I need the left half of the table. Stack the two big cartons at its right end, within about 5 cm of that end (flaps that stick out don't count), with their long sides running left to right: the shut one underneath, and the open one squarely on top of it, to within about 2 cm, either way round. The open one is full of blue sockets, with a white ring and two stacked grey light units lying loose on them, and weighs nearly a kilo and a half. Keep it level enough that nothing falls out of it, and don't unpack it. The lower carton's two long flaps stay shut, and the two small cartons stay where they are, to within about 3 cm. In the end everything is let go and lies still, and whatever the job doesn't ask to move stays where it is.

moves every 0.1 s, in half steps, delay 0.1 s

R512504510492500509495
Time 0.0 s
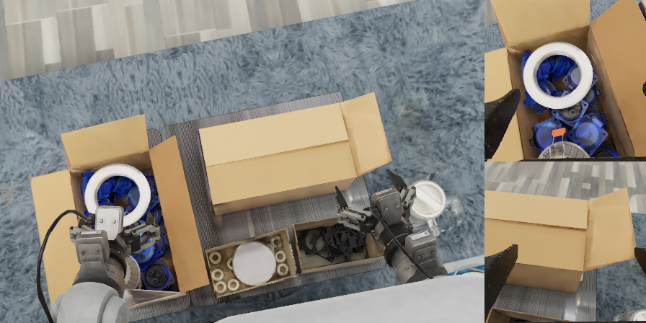C576 R551773309476558578595497532101e595677181 L441771290495581558600504503100e432678160

R525506521485498518495
R542504538480498521490
R546506541477498524492e549510554
R545508543477500524489e546512559
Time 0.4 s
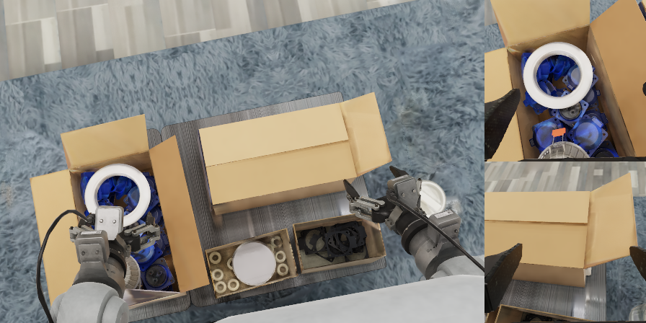C576 R555774312466564569593515533093e601678186 L441771290495581558600504503100e432678160

R546512541477500524492
R538514539477498526489
R542518540477498524492
R542520540475500524489
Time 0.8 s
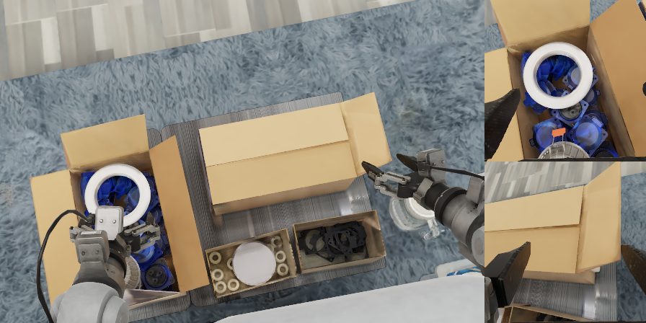C576 R562776319451566557587538530080e608681198 L441771290495581558600504503100e432678160

R538522535475500524492
R528514525487500514495
R521516520488500512492
R512516514485500518493
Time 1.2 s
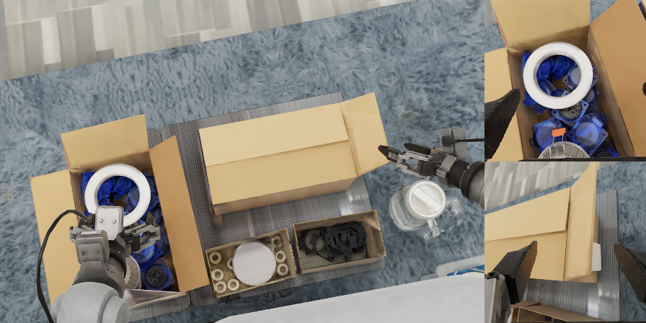C576 R568779325441566547580554524070e613683212 L441771290495581558600504503100e432678160

R522514524487500514495
R516514515490500508500e522494549
R510512510490500508494e521490542
R509512506491498506494
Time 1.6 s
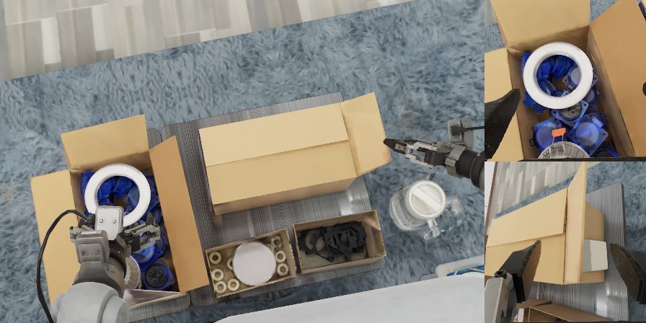C576 R570781328435563542575564519064e615683221 L441771290495581558600504503100e432678160

R511512508491500506500
R508508510492500509500
R510508512492500509500
R509508508495500505500e512492533
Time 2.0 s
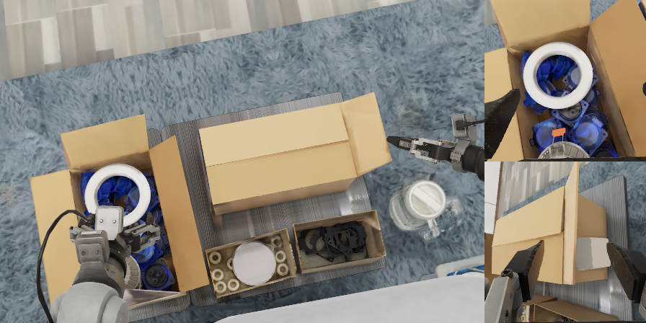C576 R571783330431562538571569516059e616683228 L441771290495581558600504503100e432678160

R505504505e513490519
R503506496
hold
hold
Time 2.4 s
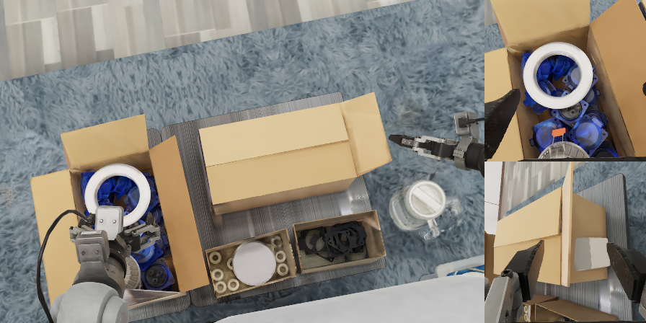C576 R572784330430561537570570515059e617683231 L441771290495581558600504503100e432678160

hold
R486510508
R471522513
R452534520
R449540523
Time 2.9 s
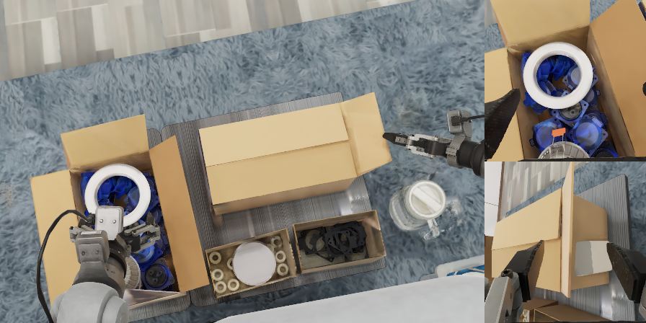C576 R569787332430561537570570515059e615684233 L441771290495581558600504503100e432678160

R465526516
R472518509498500500482e492504521
R470518509498500500482e493504519
R475512506500498500487
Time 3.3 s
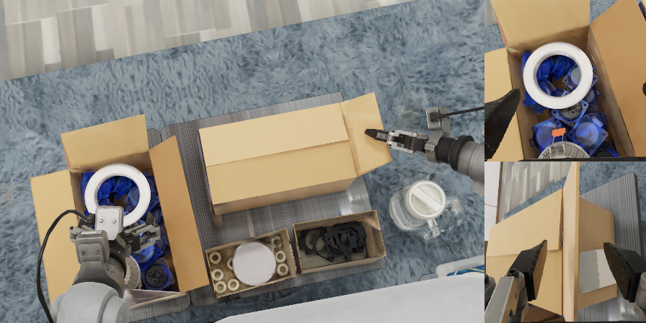C576 R561792336430561537570570515049e610687238 L441771290495581558600504503100e432678160

R484504501500500500475
R488500498500500498478
R487498496500500500465
R492498497500500502476
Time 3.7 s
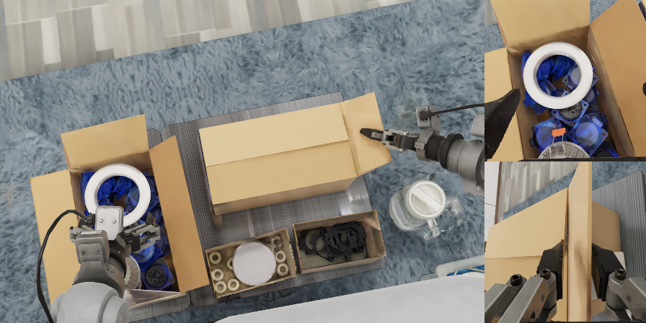C576 R558793336430562537570570515018e609688239 L441771290495581558600504503100e432678160

R498500498500500502488
hold
hold
hold
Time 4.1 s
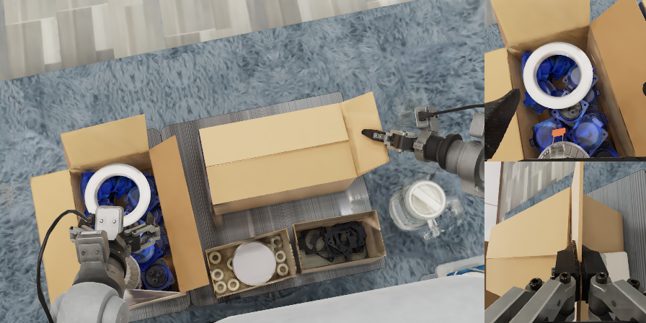C576 R557792336430561537569570515004e609688239 L441771290495581558600504503100e432678160

R508500499
R516500501
R522500504
R525500509e516488513
R526498511e518486515
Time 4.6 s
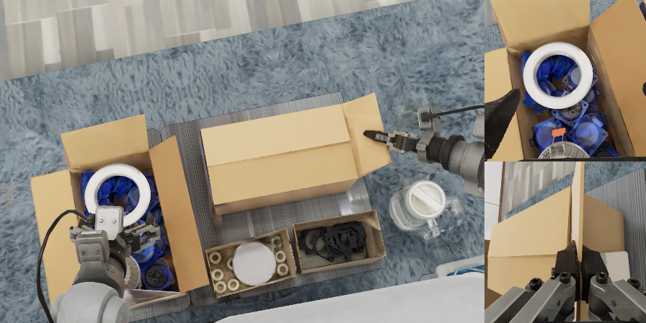C576 R559793335429560536568571515004e609688240 L441771290495581558600504503100e432678160

R523500508
R521498510
R523498510
R526498511
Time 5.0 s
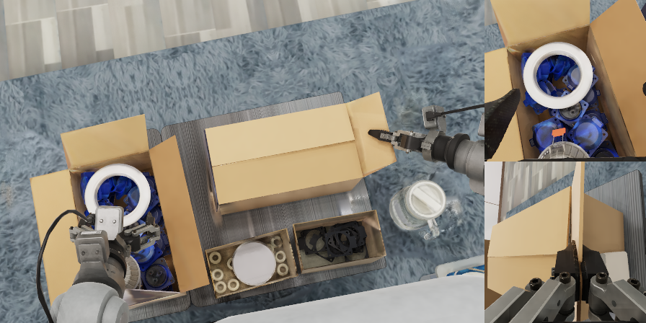C576 R561793336429561536568571515005e611686242 L441771290495581558600504503100e432678160

R521498510
R513498508
R511498508
R511498508
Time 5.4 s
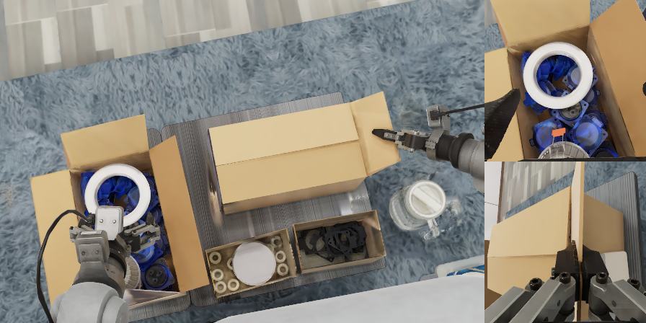C576 R563793336429561536569571515005e611686242 L441771290495581558600504503100e432678160

R511498508
R509498506
R507500505
R504500503
hold
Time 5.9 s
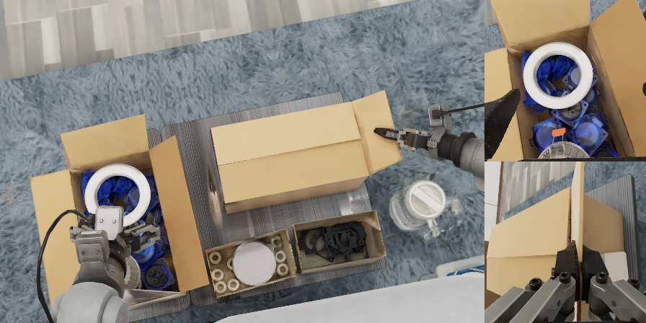C576 R564793337429561536569571515005e612686243 L441771290495581558600504503100e432678160

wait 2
R502500500500500498531
R500500500500500498531
R495500495498500502525
R488504490498498502508
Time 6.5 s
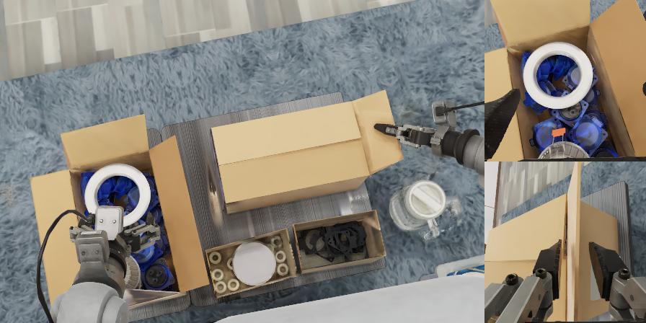C576 R565792338431562537570570515031e612686243 L441771290495581558600504503100e432678160

R492504490
R495502495
R496500497
hold
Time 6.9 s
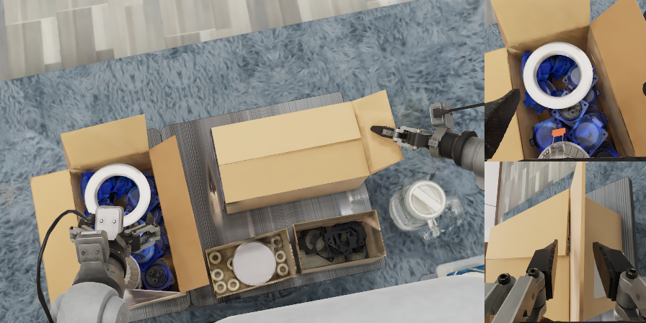C576 R564792337430561537570570515035e612685242 L441771290495581558600504503100e432678161

R510490492 L497500504500502500500
R521480483 L495500505498506502500
R541464477 L490500512496510501500
R547452474 L487498516496512501500e446494527
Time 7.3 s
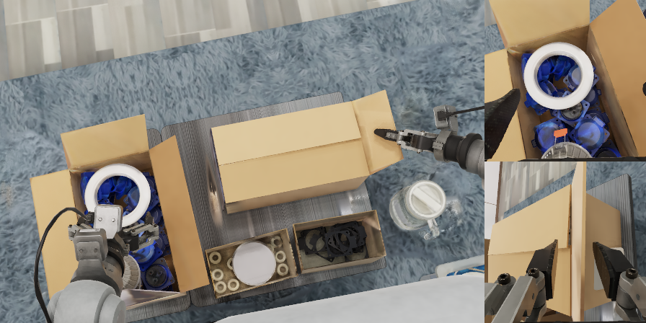C576 R567790335430562536570570515035e615684239 L441771291496582557600504500100e430678162

R541458477 L487498516498510502500e446492527
R514460466498498500506 L485500518497514504495
R493456450494496497506e550452460 L484502521494516501495
R486460453496494497505e548450470 L480500523496514501500
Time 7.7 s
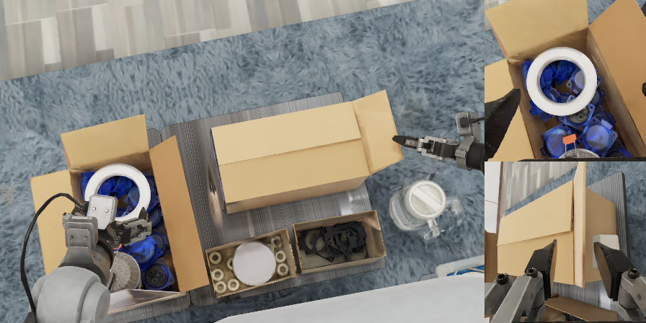C576 R573782328431563535570570514038e623678232 L438771294501584555599505491098e420677167

R466472453494490497500 L479498525495516503495e431482546
R446482452492490497500 L480502523493520503500e421474555
R435480454492490497500 L473498528493522505500
R460484475496494497500e520478502 L485500516495514503500
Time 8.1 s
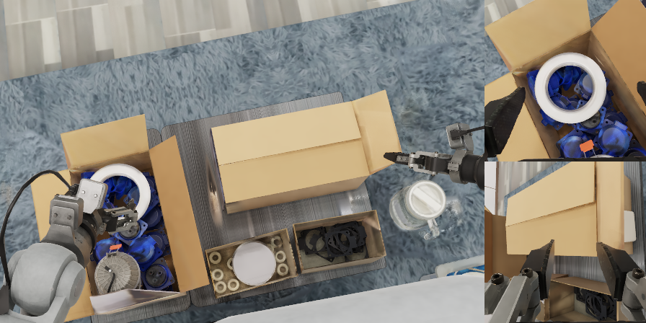C576 R566778318431567528572568514041e629671227 L434770299506586551598506479093e408674176

R462484475496494497500e523474510 L484500520495514503495
R454488461495490495500 L484504521494520501495e441470558
R434482451492488499500 L467498535495522505500e433462569
R459488468494494499500 L476500520495514505500
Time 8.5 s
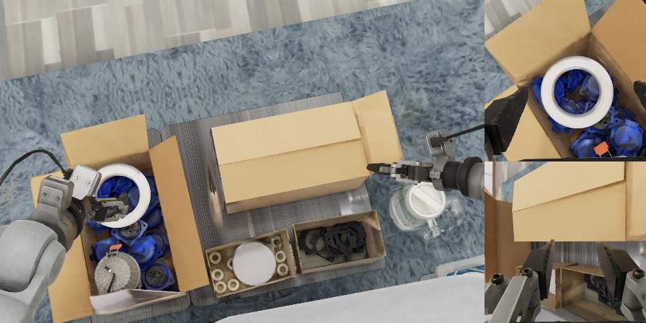C576 R557775312432570522573567516041e632667227 L431770303511588547594506467088e399670185

R458488474496494497500e515480517 L482502519495514503495
R449492465494494497500e518478524 L480504523494520501495
R435488456492490497500 L463500534493522505500e460470566
R456492472496492499500 L473498524495514503500e469474549
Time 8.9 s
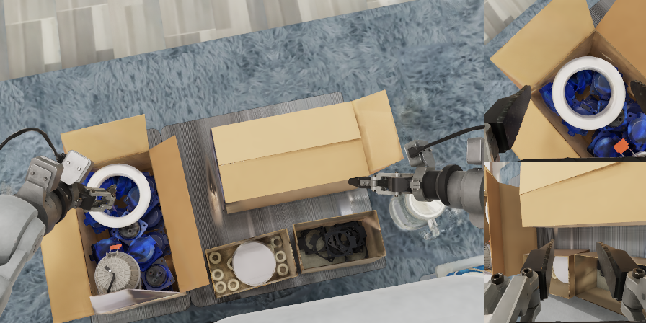C576 R548774305433573516574565515041e634665228 L427771307516590541589505455084e392666194

R453490477498494500505 L478500520495514503495
R449498468495494495505e504496523 L480504523491520503495
R428492459492492499500e503498531 L467500535493522505500
R458494474496492499500 L473498526497512504500
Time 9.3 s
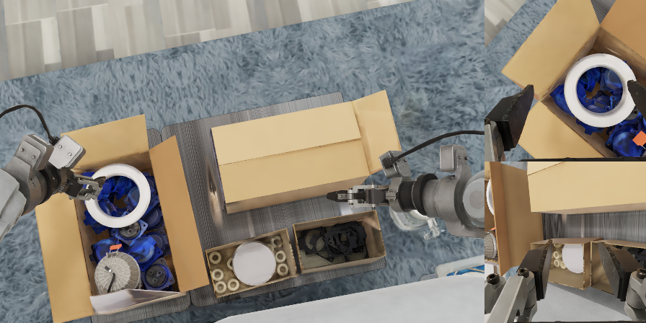C576 R538774298434575510575564516045e633665230 L423771312519592535582505443080e388663204

R457498478498494500500 L478504520495514503500e486484542
R448504470497494495500 L480508523493520503500e488484555
R428500461494492497500e487516528 L465506534493522505500
R453496477496494499500e499498538 L474504522495512503500
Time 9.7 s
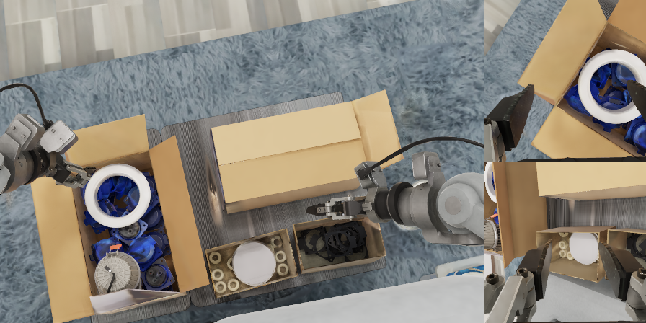C576 R529775291436577505576563517045e632668232 L419771317522593529574504433079e386661214

R459500480496494499500 L480506521496512501492
R450506475496494497500 L482510519494520501492
R429504463494494499500 L474510530493522503494
R455500478e490508531 L480506519495512503500
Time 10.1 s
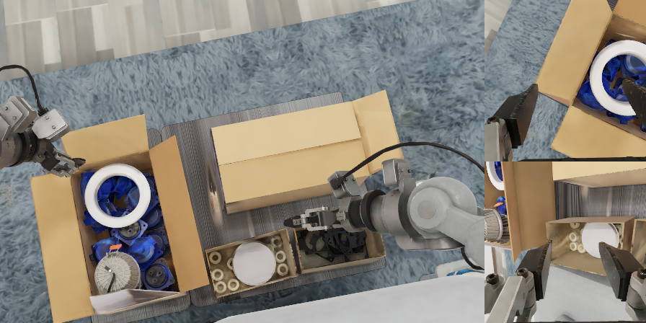C576 R519776285437578499576562518045e629671236 L415772321524595522564502424072e386661222

R457500480496496499500e493504539 L483506517495512503500
R454508473497492493500 L483510515491520503500
R431506463494492497500 L480508523491522503500
R456500476496494499500 L483504517495512503500
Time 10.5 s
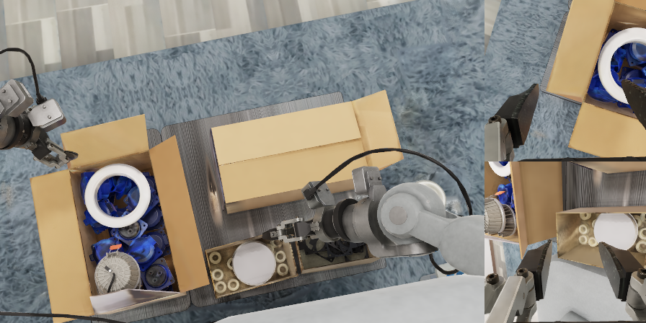C576 R509777279439579494577561519045e625674241 L412774324525596515554499416072e388661231

R461502481496496499500e484510534 L484506511495512503495
R452508475496496497500e476514542 L488510508493520503495
R435508464494492497500 L487510516493522503500
R458504476496494497500 L488506512495512503500
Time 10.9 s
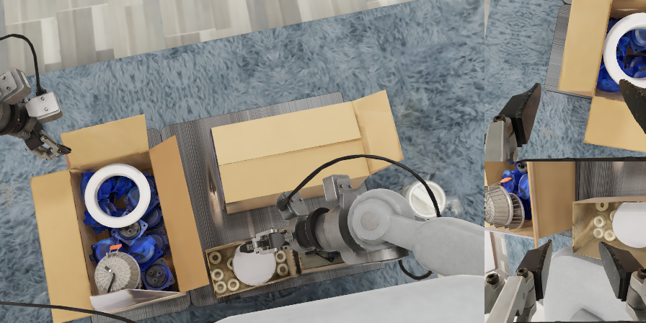C576 R499778273441580490578560519045e620679245 L410775327525597508543496410068e391661239

R466504486498496498500 L489506506495510503500
R468506484496496497500e478510533 L494508501496512501500
R459502478e476508540 L497508504496512501500
R472506489498496498500 L494506501495510503500
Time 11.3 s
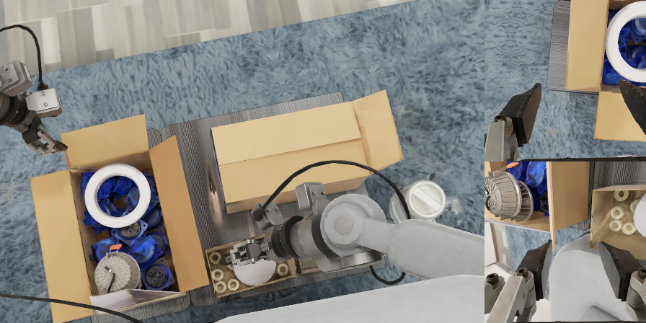C576 R491779269442580486578560520045e614683248 L409776328524597503535494406067e393661245

R478506488 L495504503496508501500
R485502495 L498502502
R491502496498498498500e493496529 L496504499498504502500
R491504496e492494535 L498506498498506502500
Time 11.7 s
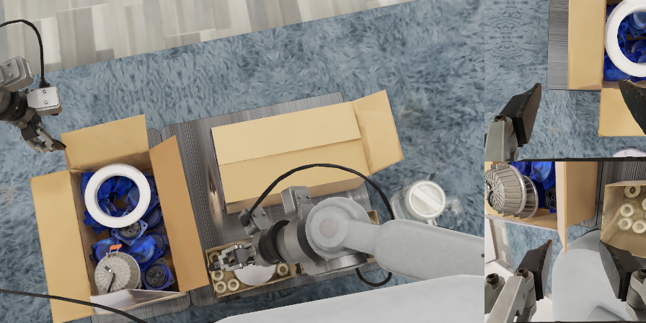C576 R487780266443580483578559520045e611684252 L408777328523597500530492405067e395661249

R488502500 L502506500498506502500
R491502496 L500504500498506502500
R489500496 L498504500
R491502496498498500500e491496525 L498504500498506500500
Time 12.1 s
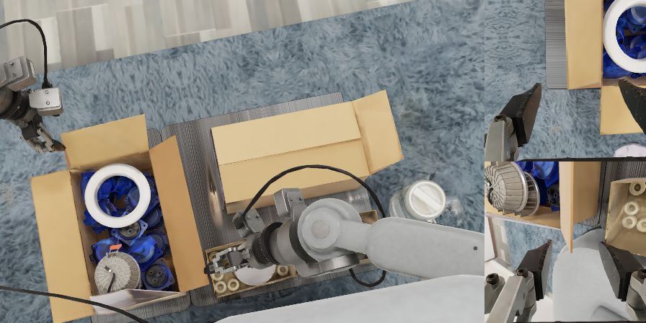C576 R484780265444581483578559521045e609684256 L408778329522597498526492404067e396661251

R492502497e493494529 L498504498
R497502506
R499500504
hold
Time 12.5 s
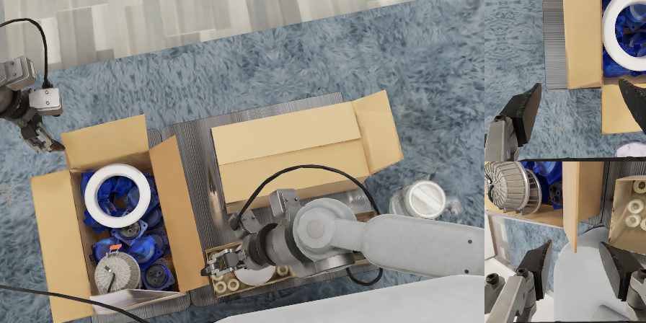C576 R483780264444581481578559521045e608684259 L408778328523597497524491403067e397661252

R499500504
R499500504
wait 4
R492510499 L504514499
R485522495 L506528499
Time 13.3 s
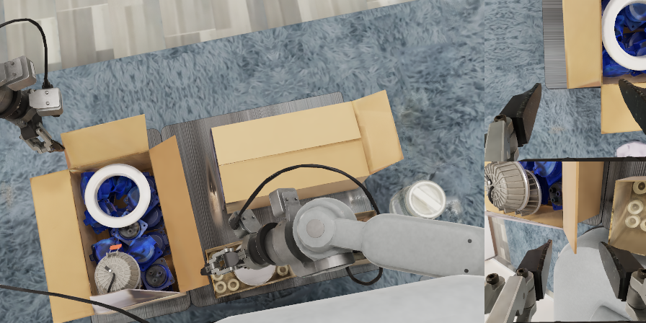C576 R483781264444581481578559521045e608684259 L408779328522597496524491403067e398662252

R473538491 L509548497
R469550490 L507560493
R468548488500500498495 L509554481500498502485
R472542489500500498495e460516509 L507544471500498502485
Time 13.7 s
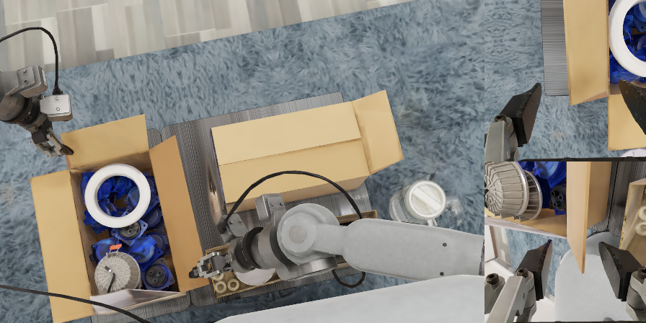C576 R477788263444581482578559521045e601688259 L410787328523597497524491403065e402665254

R474528487500500498485e468512510 L508526465500500500471
R479520492500500498488 L509514461500500500479
R481512494500500500482 L508506465500500500472
R485510495500500500488 L514504470500500498482
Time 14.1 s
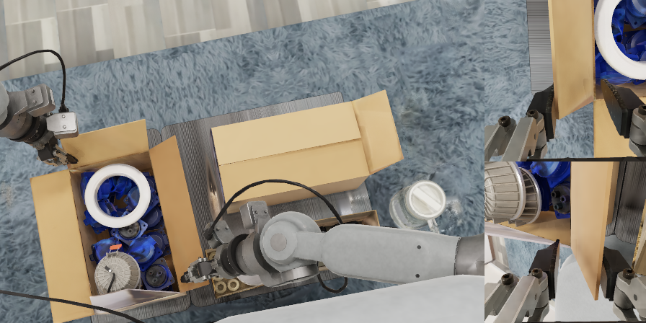C576 R471793261444581482578559521030e595691260 L411792321522598496524491403034e401667250

R492506499500500500473 L511500486500500498469
R498502500500500500478 L505500495500500500477
R500500500500500500488 L502498502500498500488
hold
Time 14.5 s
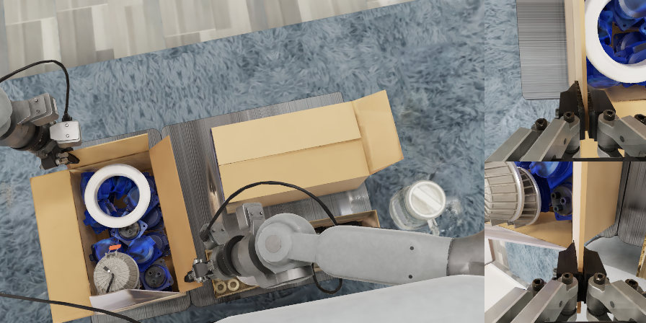C576 R470794261444581482578559521002e593691260 L413793318522597496524491403002e399667247

hold
hold
R498486500 L500488502
R498474500500500498498 L500476502
R493452503 L497454506
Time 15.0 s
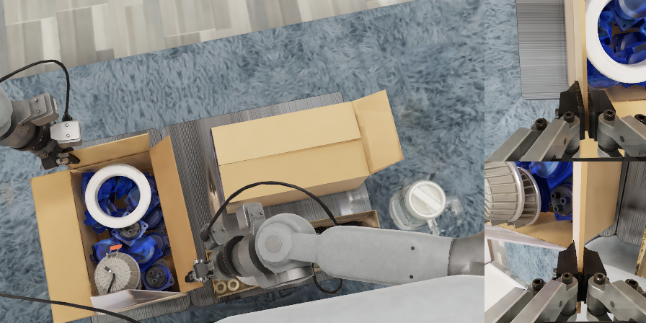C576 R470793260445582482579558521002e594691260 L413792318522597496525490404002e398666246

R491438504 L494440509
R490422512502500500498 L495422517
R491412517502500498498 L494414521
R484404520 L491408525
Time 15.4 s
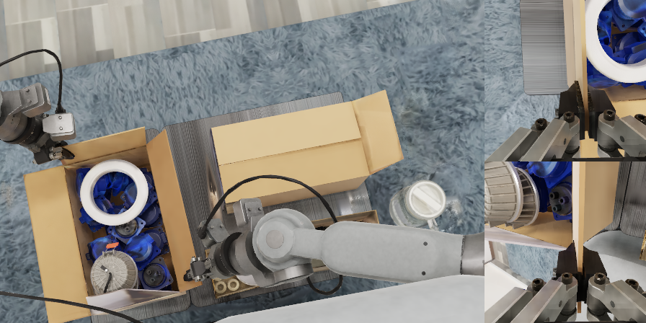C576 R470782261447583482580556521003e597690261 L413780318522597495525489404002e393662244

R484404521502500500498 L491406527
R486404524502500498498 L493406527
R486402522e499488530 L493408527
R488414520502500500498 L493418525
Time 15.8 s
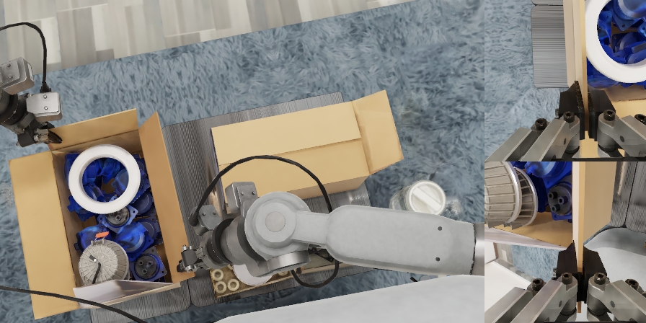C576 R469764264449584482582553521003e598688264 L412763322522597495525489404002e388655242

R489426518 L494428523
R487444514502500500498 L495446517
R490456512 L495458515
R491472506 L496476509
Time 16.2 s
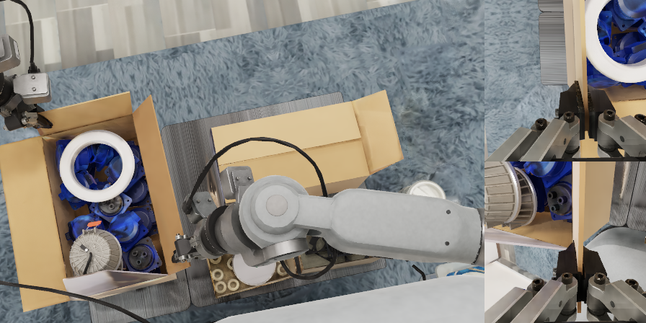C576 R468753267451585483583552522003e597686268 L411752325522597495525490404002e386650242

R493484505 L497488508e493486503
R493492503 L497494504
R493492503 L497494504
R493492503 L497496504
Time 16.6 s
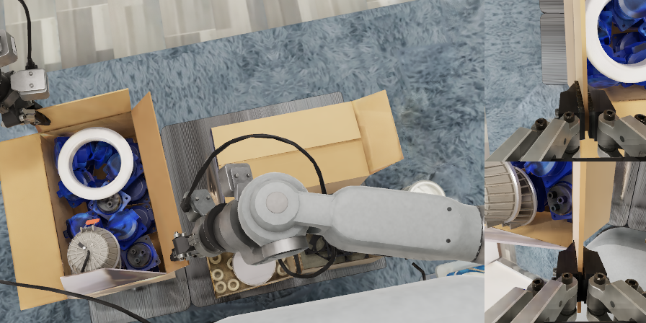C576 R468751267451585483583552522003e597686269 L411750325522597496525490404002e385649242

R495492503 L497496504
R495492503 L497496504
R496494501 L497496504
R496496501
R498496500
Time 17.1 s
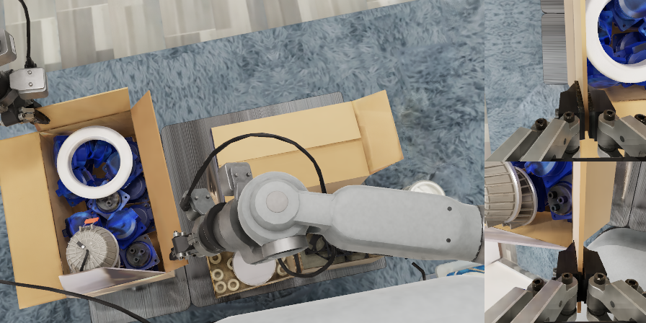C576 R467751268450585483582552522002e597686269 L411749326522597496525491404002e385648242

hold
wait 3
R507500505500496500498 L502500500500498500498
R516500513500494500498 L504502501500494500498
R534502526500488498498 L510502502500488500498
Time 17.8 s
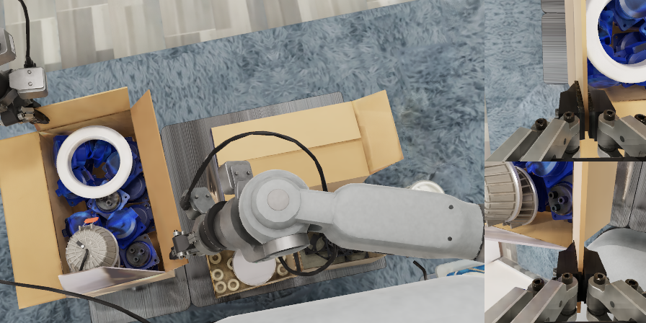C576 R468750268450585483582553523002e598685270 L411749326522597496526490404002e385648242

R547502535500484498498 L516502501500484500498
R553502544503480496498e529450552 L520500502500482500498
R554502548503480494498e526440561 L520500502500480500498e493494493
R549502543503482494499 L518500501500482498498e493492493
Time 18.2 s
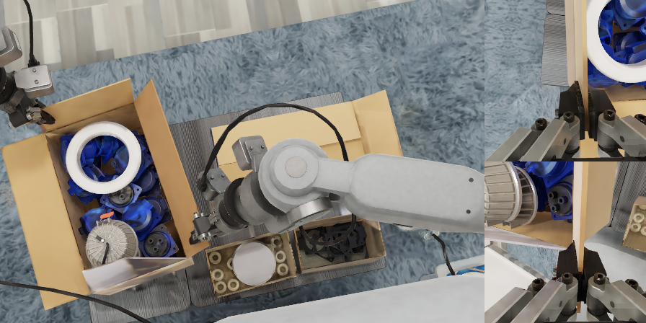C576 R478750277455586477579551535002e603676277 L414749326523597499540490409002e384649240

R549502543501482494499 L521500496500484500498
R555504544501478494498e515442551 L525500494498480500498
R558504551503478492498e511398587 L529500497498480498498
R542504538503486494498 L524498500500486498498
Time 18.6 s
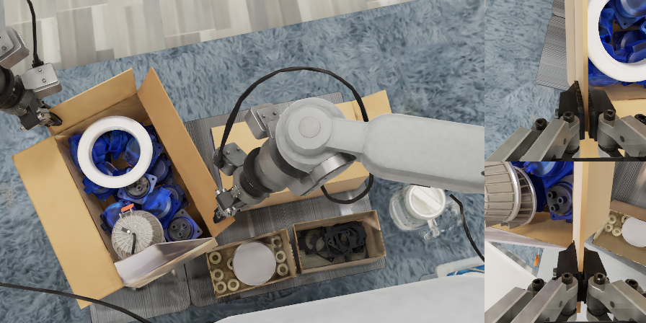C576 R487750284460587473575548545002e606666286 L417750325522598501551489414002e383648239

R544504538503484494499 L527498497500486498498
R551504544503480494498e480368588 L532500492498482498498
R565504558506476491498e463350591 L540498495501480496498
R545504543505484493498 L529496495500490498498
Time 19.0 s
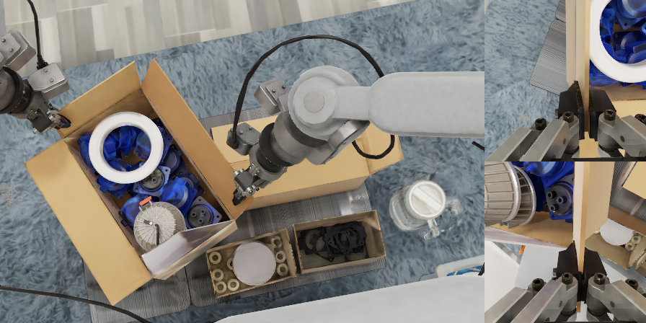C576 R495749292466589470570546555002e604645302 L421750325523597504562489422003e382646238

R542504540503484492498 L527496487498490502498e487414538
R547504543503480494498e451404544 L535500486498482500498e493416539
R558500561505476493498 L539496485498482500497
R541500544505486495498 L528496491498492500497
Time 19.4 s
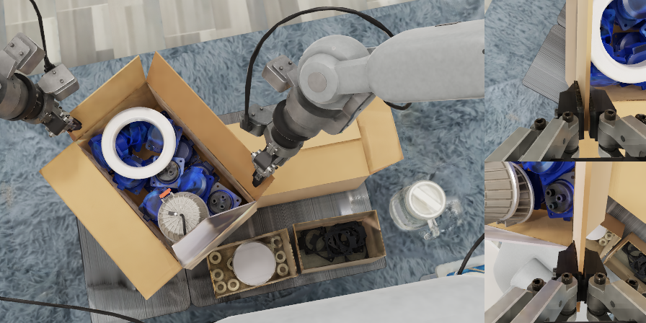C576 R505749302474591467561542568003e596625312 L426750323522597508574488433003e379630244

R539504542505488495498 L533500488498490500497
R544504547503482494498e454444518 L541500487498480498498e503470517
R553500558505478493498e448440519 L548498484498482498498
R555500565507476493498 L553496487501482496498
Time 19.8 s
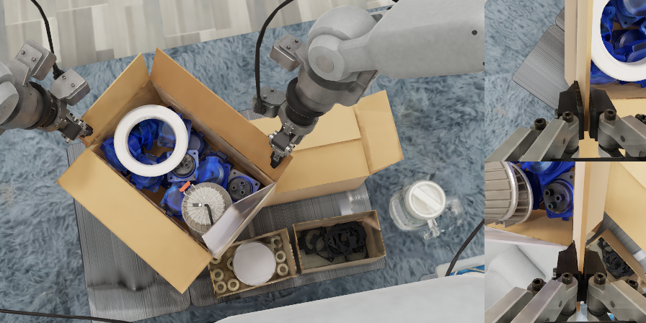C576 R511749308479592467554539575003e590616315 L431750321521597509580488442003e380625247

R555502567507478493498 L558496484501478496498
R549504558507480495498 L554498481499480496498e503494509
R548502559507478495498e454464508 L558498482501480496498e504494513
R550500564507476495498e443460510 L562498483500478498498
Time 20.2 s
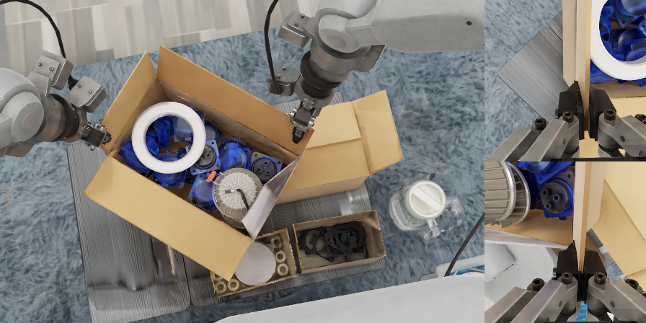C576 R521749319488594468541534585003e584610316 L439750318521597512589486456003e380624247

R546498559507480495498 L560496484501482496498
R546500561509480496498 L566496483501480496498
R547502565509476497498e461482503 L573496481499474496498e512502526
R539500554507480497498e461482503 L564496483501482496498e513494531
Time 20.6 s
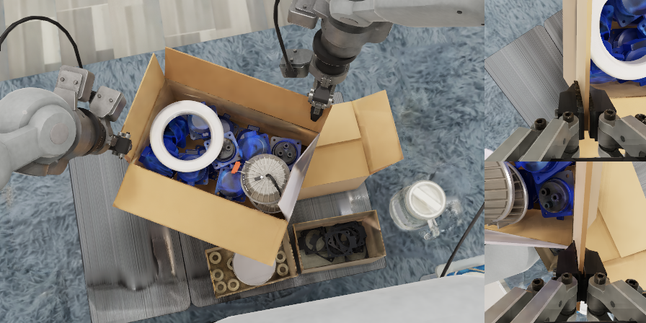C576 R529749329495596471525529592003e576605318 L449750314519597515595486473003e381626249

R539498554509480497498 L566494481501482496498
R540500558509474497498 L575496479501476496498
R538500549507480497498 L568496482501482496498
R534500549508480499498 L568496484501482496498
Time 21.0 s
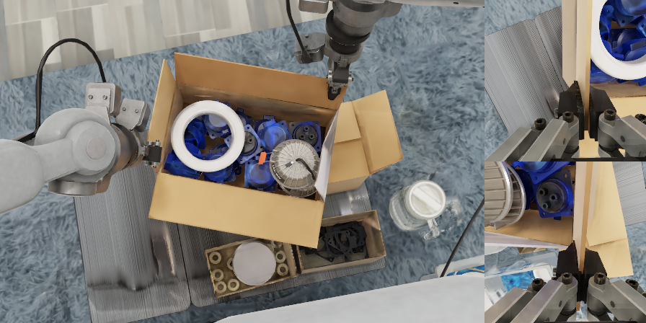C576 R536749339501597475510525596003e571603318 L460750310517597518598485489003e383627254

R536500551508476499498 L576496483501476496498
R531498540507484497498 L568496486501482496498
R527502539506484499498e512512500 L563496487501484496498
R529504542506478501498e516516501 L569498488503480496498
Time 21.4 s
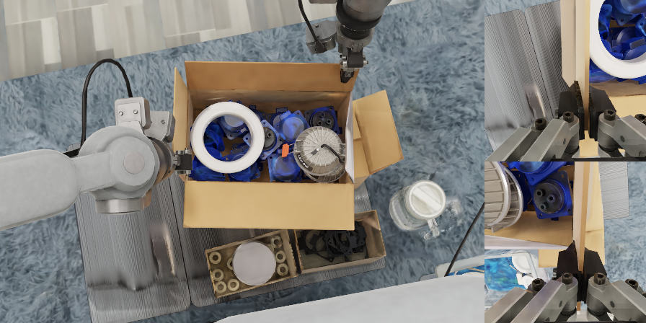C576 R542749347504598480495520598003e570603318 L471750307514597520599485504003e387633259

R523504531504488501498 L554498493503488496498e520536512
R518508524502492498498 L546502494501490496498e517536507
R516510525502488500498 L543504496501488496498
R517506519502492498498 L539500499501492496498
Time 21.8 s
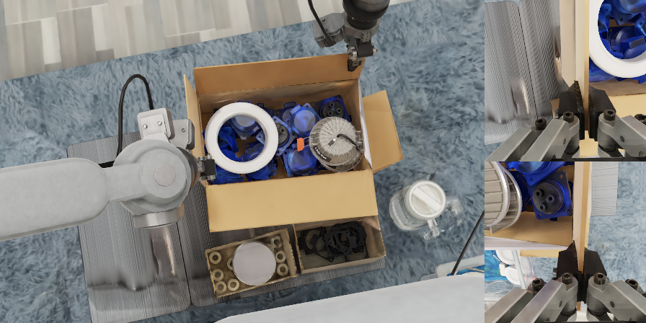C576 R545750352506598483484518597002e571605318 L479751305513597522598484514003e392639262

R514510515502496498498e512516500 L530504501503494496498
R512514514502494500498e512522500 L528508501502494498498
R510520510 L524512502
R509520508 L518512503502498498498
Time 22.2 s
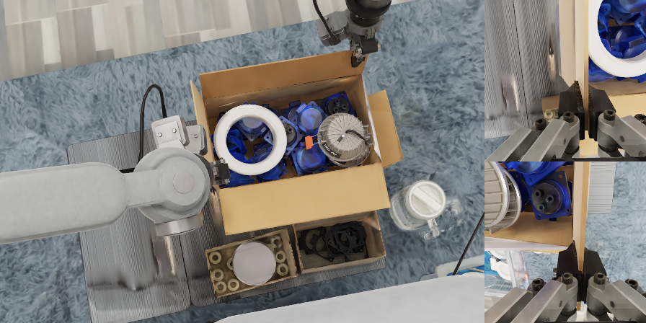C576 R547753355507598484479517596002e572608319 L484754303512597522597484519002e395644264

R504514509 L513508506
R505512507 L511506506
R505512507 L511508506
R505512505e510520500 L511508504
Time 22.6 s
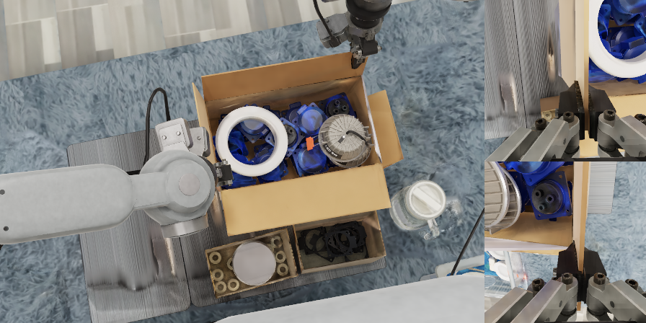C576 R547754355506599484479517596002e572610319 L484755304511597523597484520002e396645264

R506514503e512522500 L512508502
R508514501 L512508500
R510514502 L513510498
R512514500 L515508497
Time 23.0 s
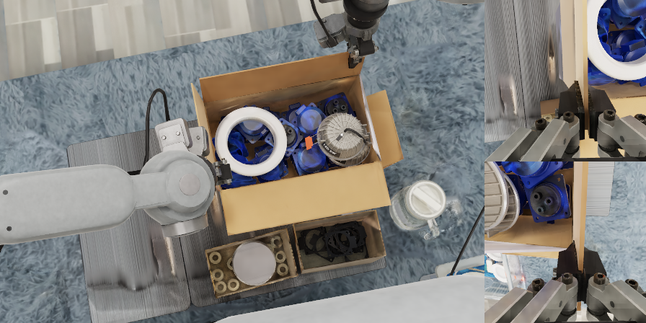C576 R546756356506599485479516596002e573612319 L484757305511596524597484520002e396646264

R513512498 L513504496
R513510498 L513502496
R513508498 L513500496
R513508498 L513500496
R513508498 L513500496
R513508498 L513500496
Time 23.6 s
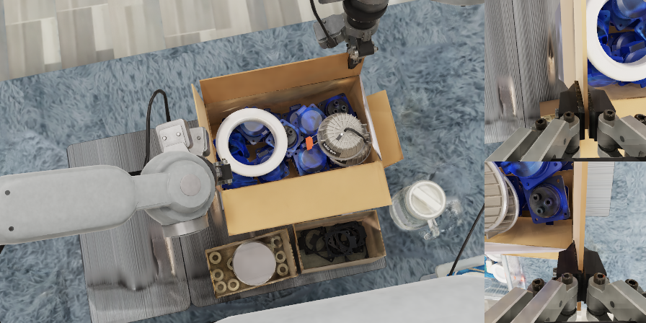C576 R546757356506599485479516596002e572613319 L484758305511596524597484520002e397646265

R511506498 L511500496
R508504499 L509500496
R506502501 L507500495
R504502501 L507500495
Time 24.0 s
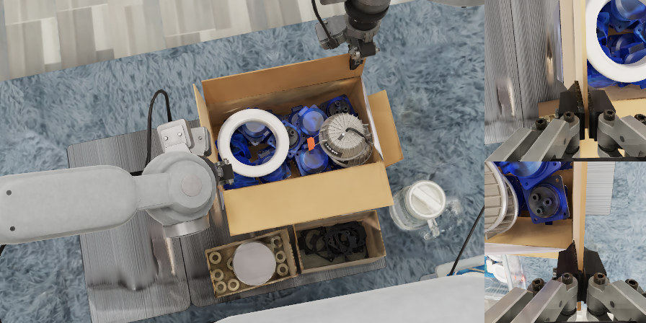C576 R547757356506599484479516596002e573614319 L485758305512596524597483520002e397646265

R504500499 L505500495
L505500495
L505500495
L505500495
L505500495
L505500495
L505500495
L505500495
R502500500498498498528 L505500495498500498528
R502500500498498498528 L505500495498500498528
R499486508502500500523 L495488493498500502523
R491464517504500503507 L482476497499498504507
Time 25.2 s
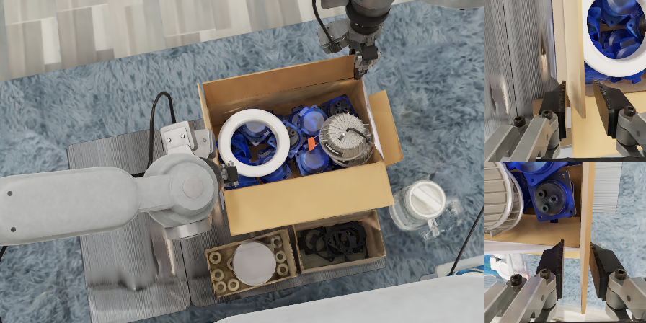C576 R548758354508598483479518596026e572614319 L487757304514596523596481519026e397646265

R488438520 L483448493
R486420522 L482430487
R487412526502500500505e524450492 L484418487502500500505
R488412524502500500505e526454490 L484418487502500500505e469474470
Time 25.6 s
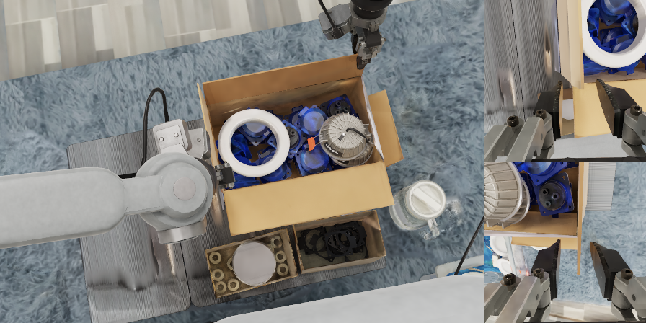C576 R548745357508598483479518596031e575605318 L485745300513596523597482519031e393641262

R480432519501500504505 L483438491502498500505e474484473
R483448517 L489456494
R492472511 L489480496
R492486509 L491492504
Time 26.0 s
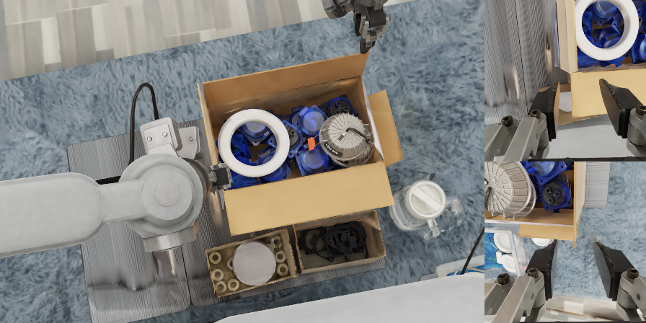C576 R547736359507598483480518596036e578600317 L484736298514596524596481519035e389638259

R495492505 L489500504
R495492505 L489500504
R495492507 L489500504
R494494509 L489502504
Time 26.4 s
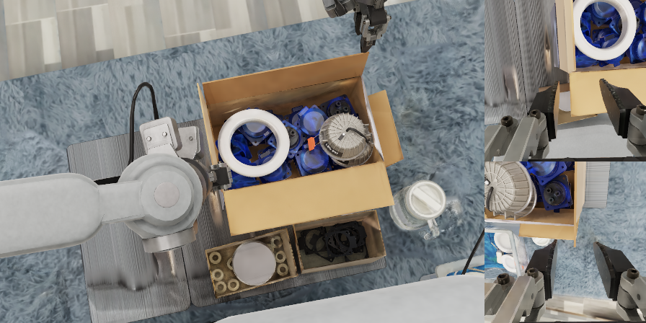C576 R547735358507598483479518596036e578599317 L484735298514596524596481519035e389638259

R495494507 L491502504
R495496505 L493502503
hold
hold
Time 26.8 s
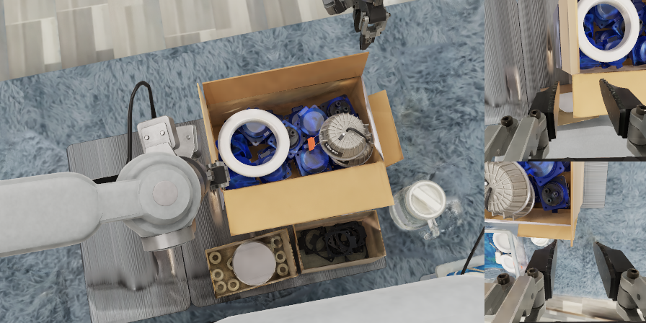C576 R546734359507598484479517596036e578599317 L483735299513596524596482520035e389638259

hold
hold
hold
hold
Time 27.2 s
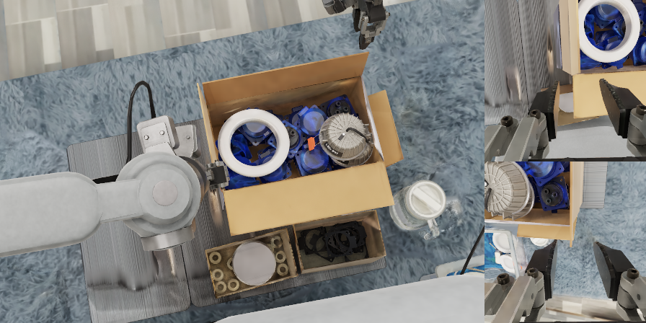C576 R546734359507598484479517596036e578599317 L483735299513596524596482520035e389638259

hold
hold
hold
hold
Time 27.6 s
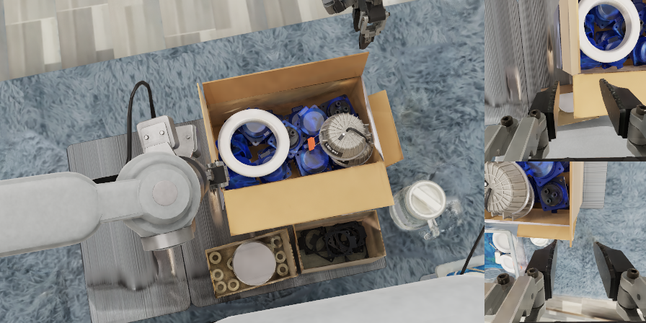C576 R546734359507598484479517596036e578599317 L483735299513596524596482520035e389638259

hold
hold
hold
hold
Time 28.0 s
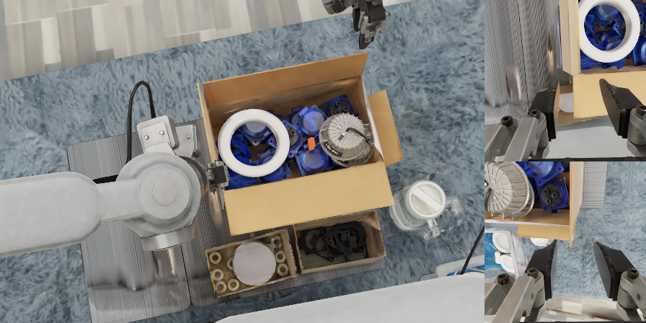C576 R546734359507598484479517596036e578599317 L483735299513596524596482520035e389638259

done
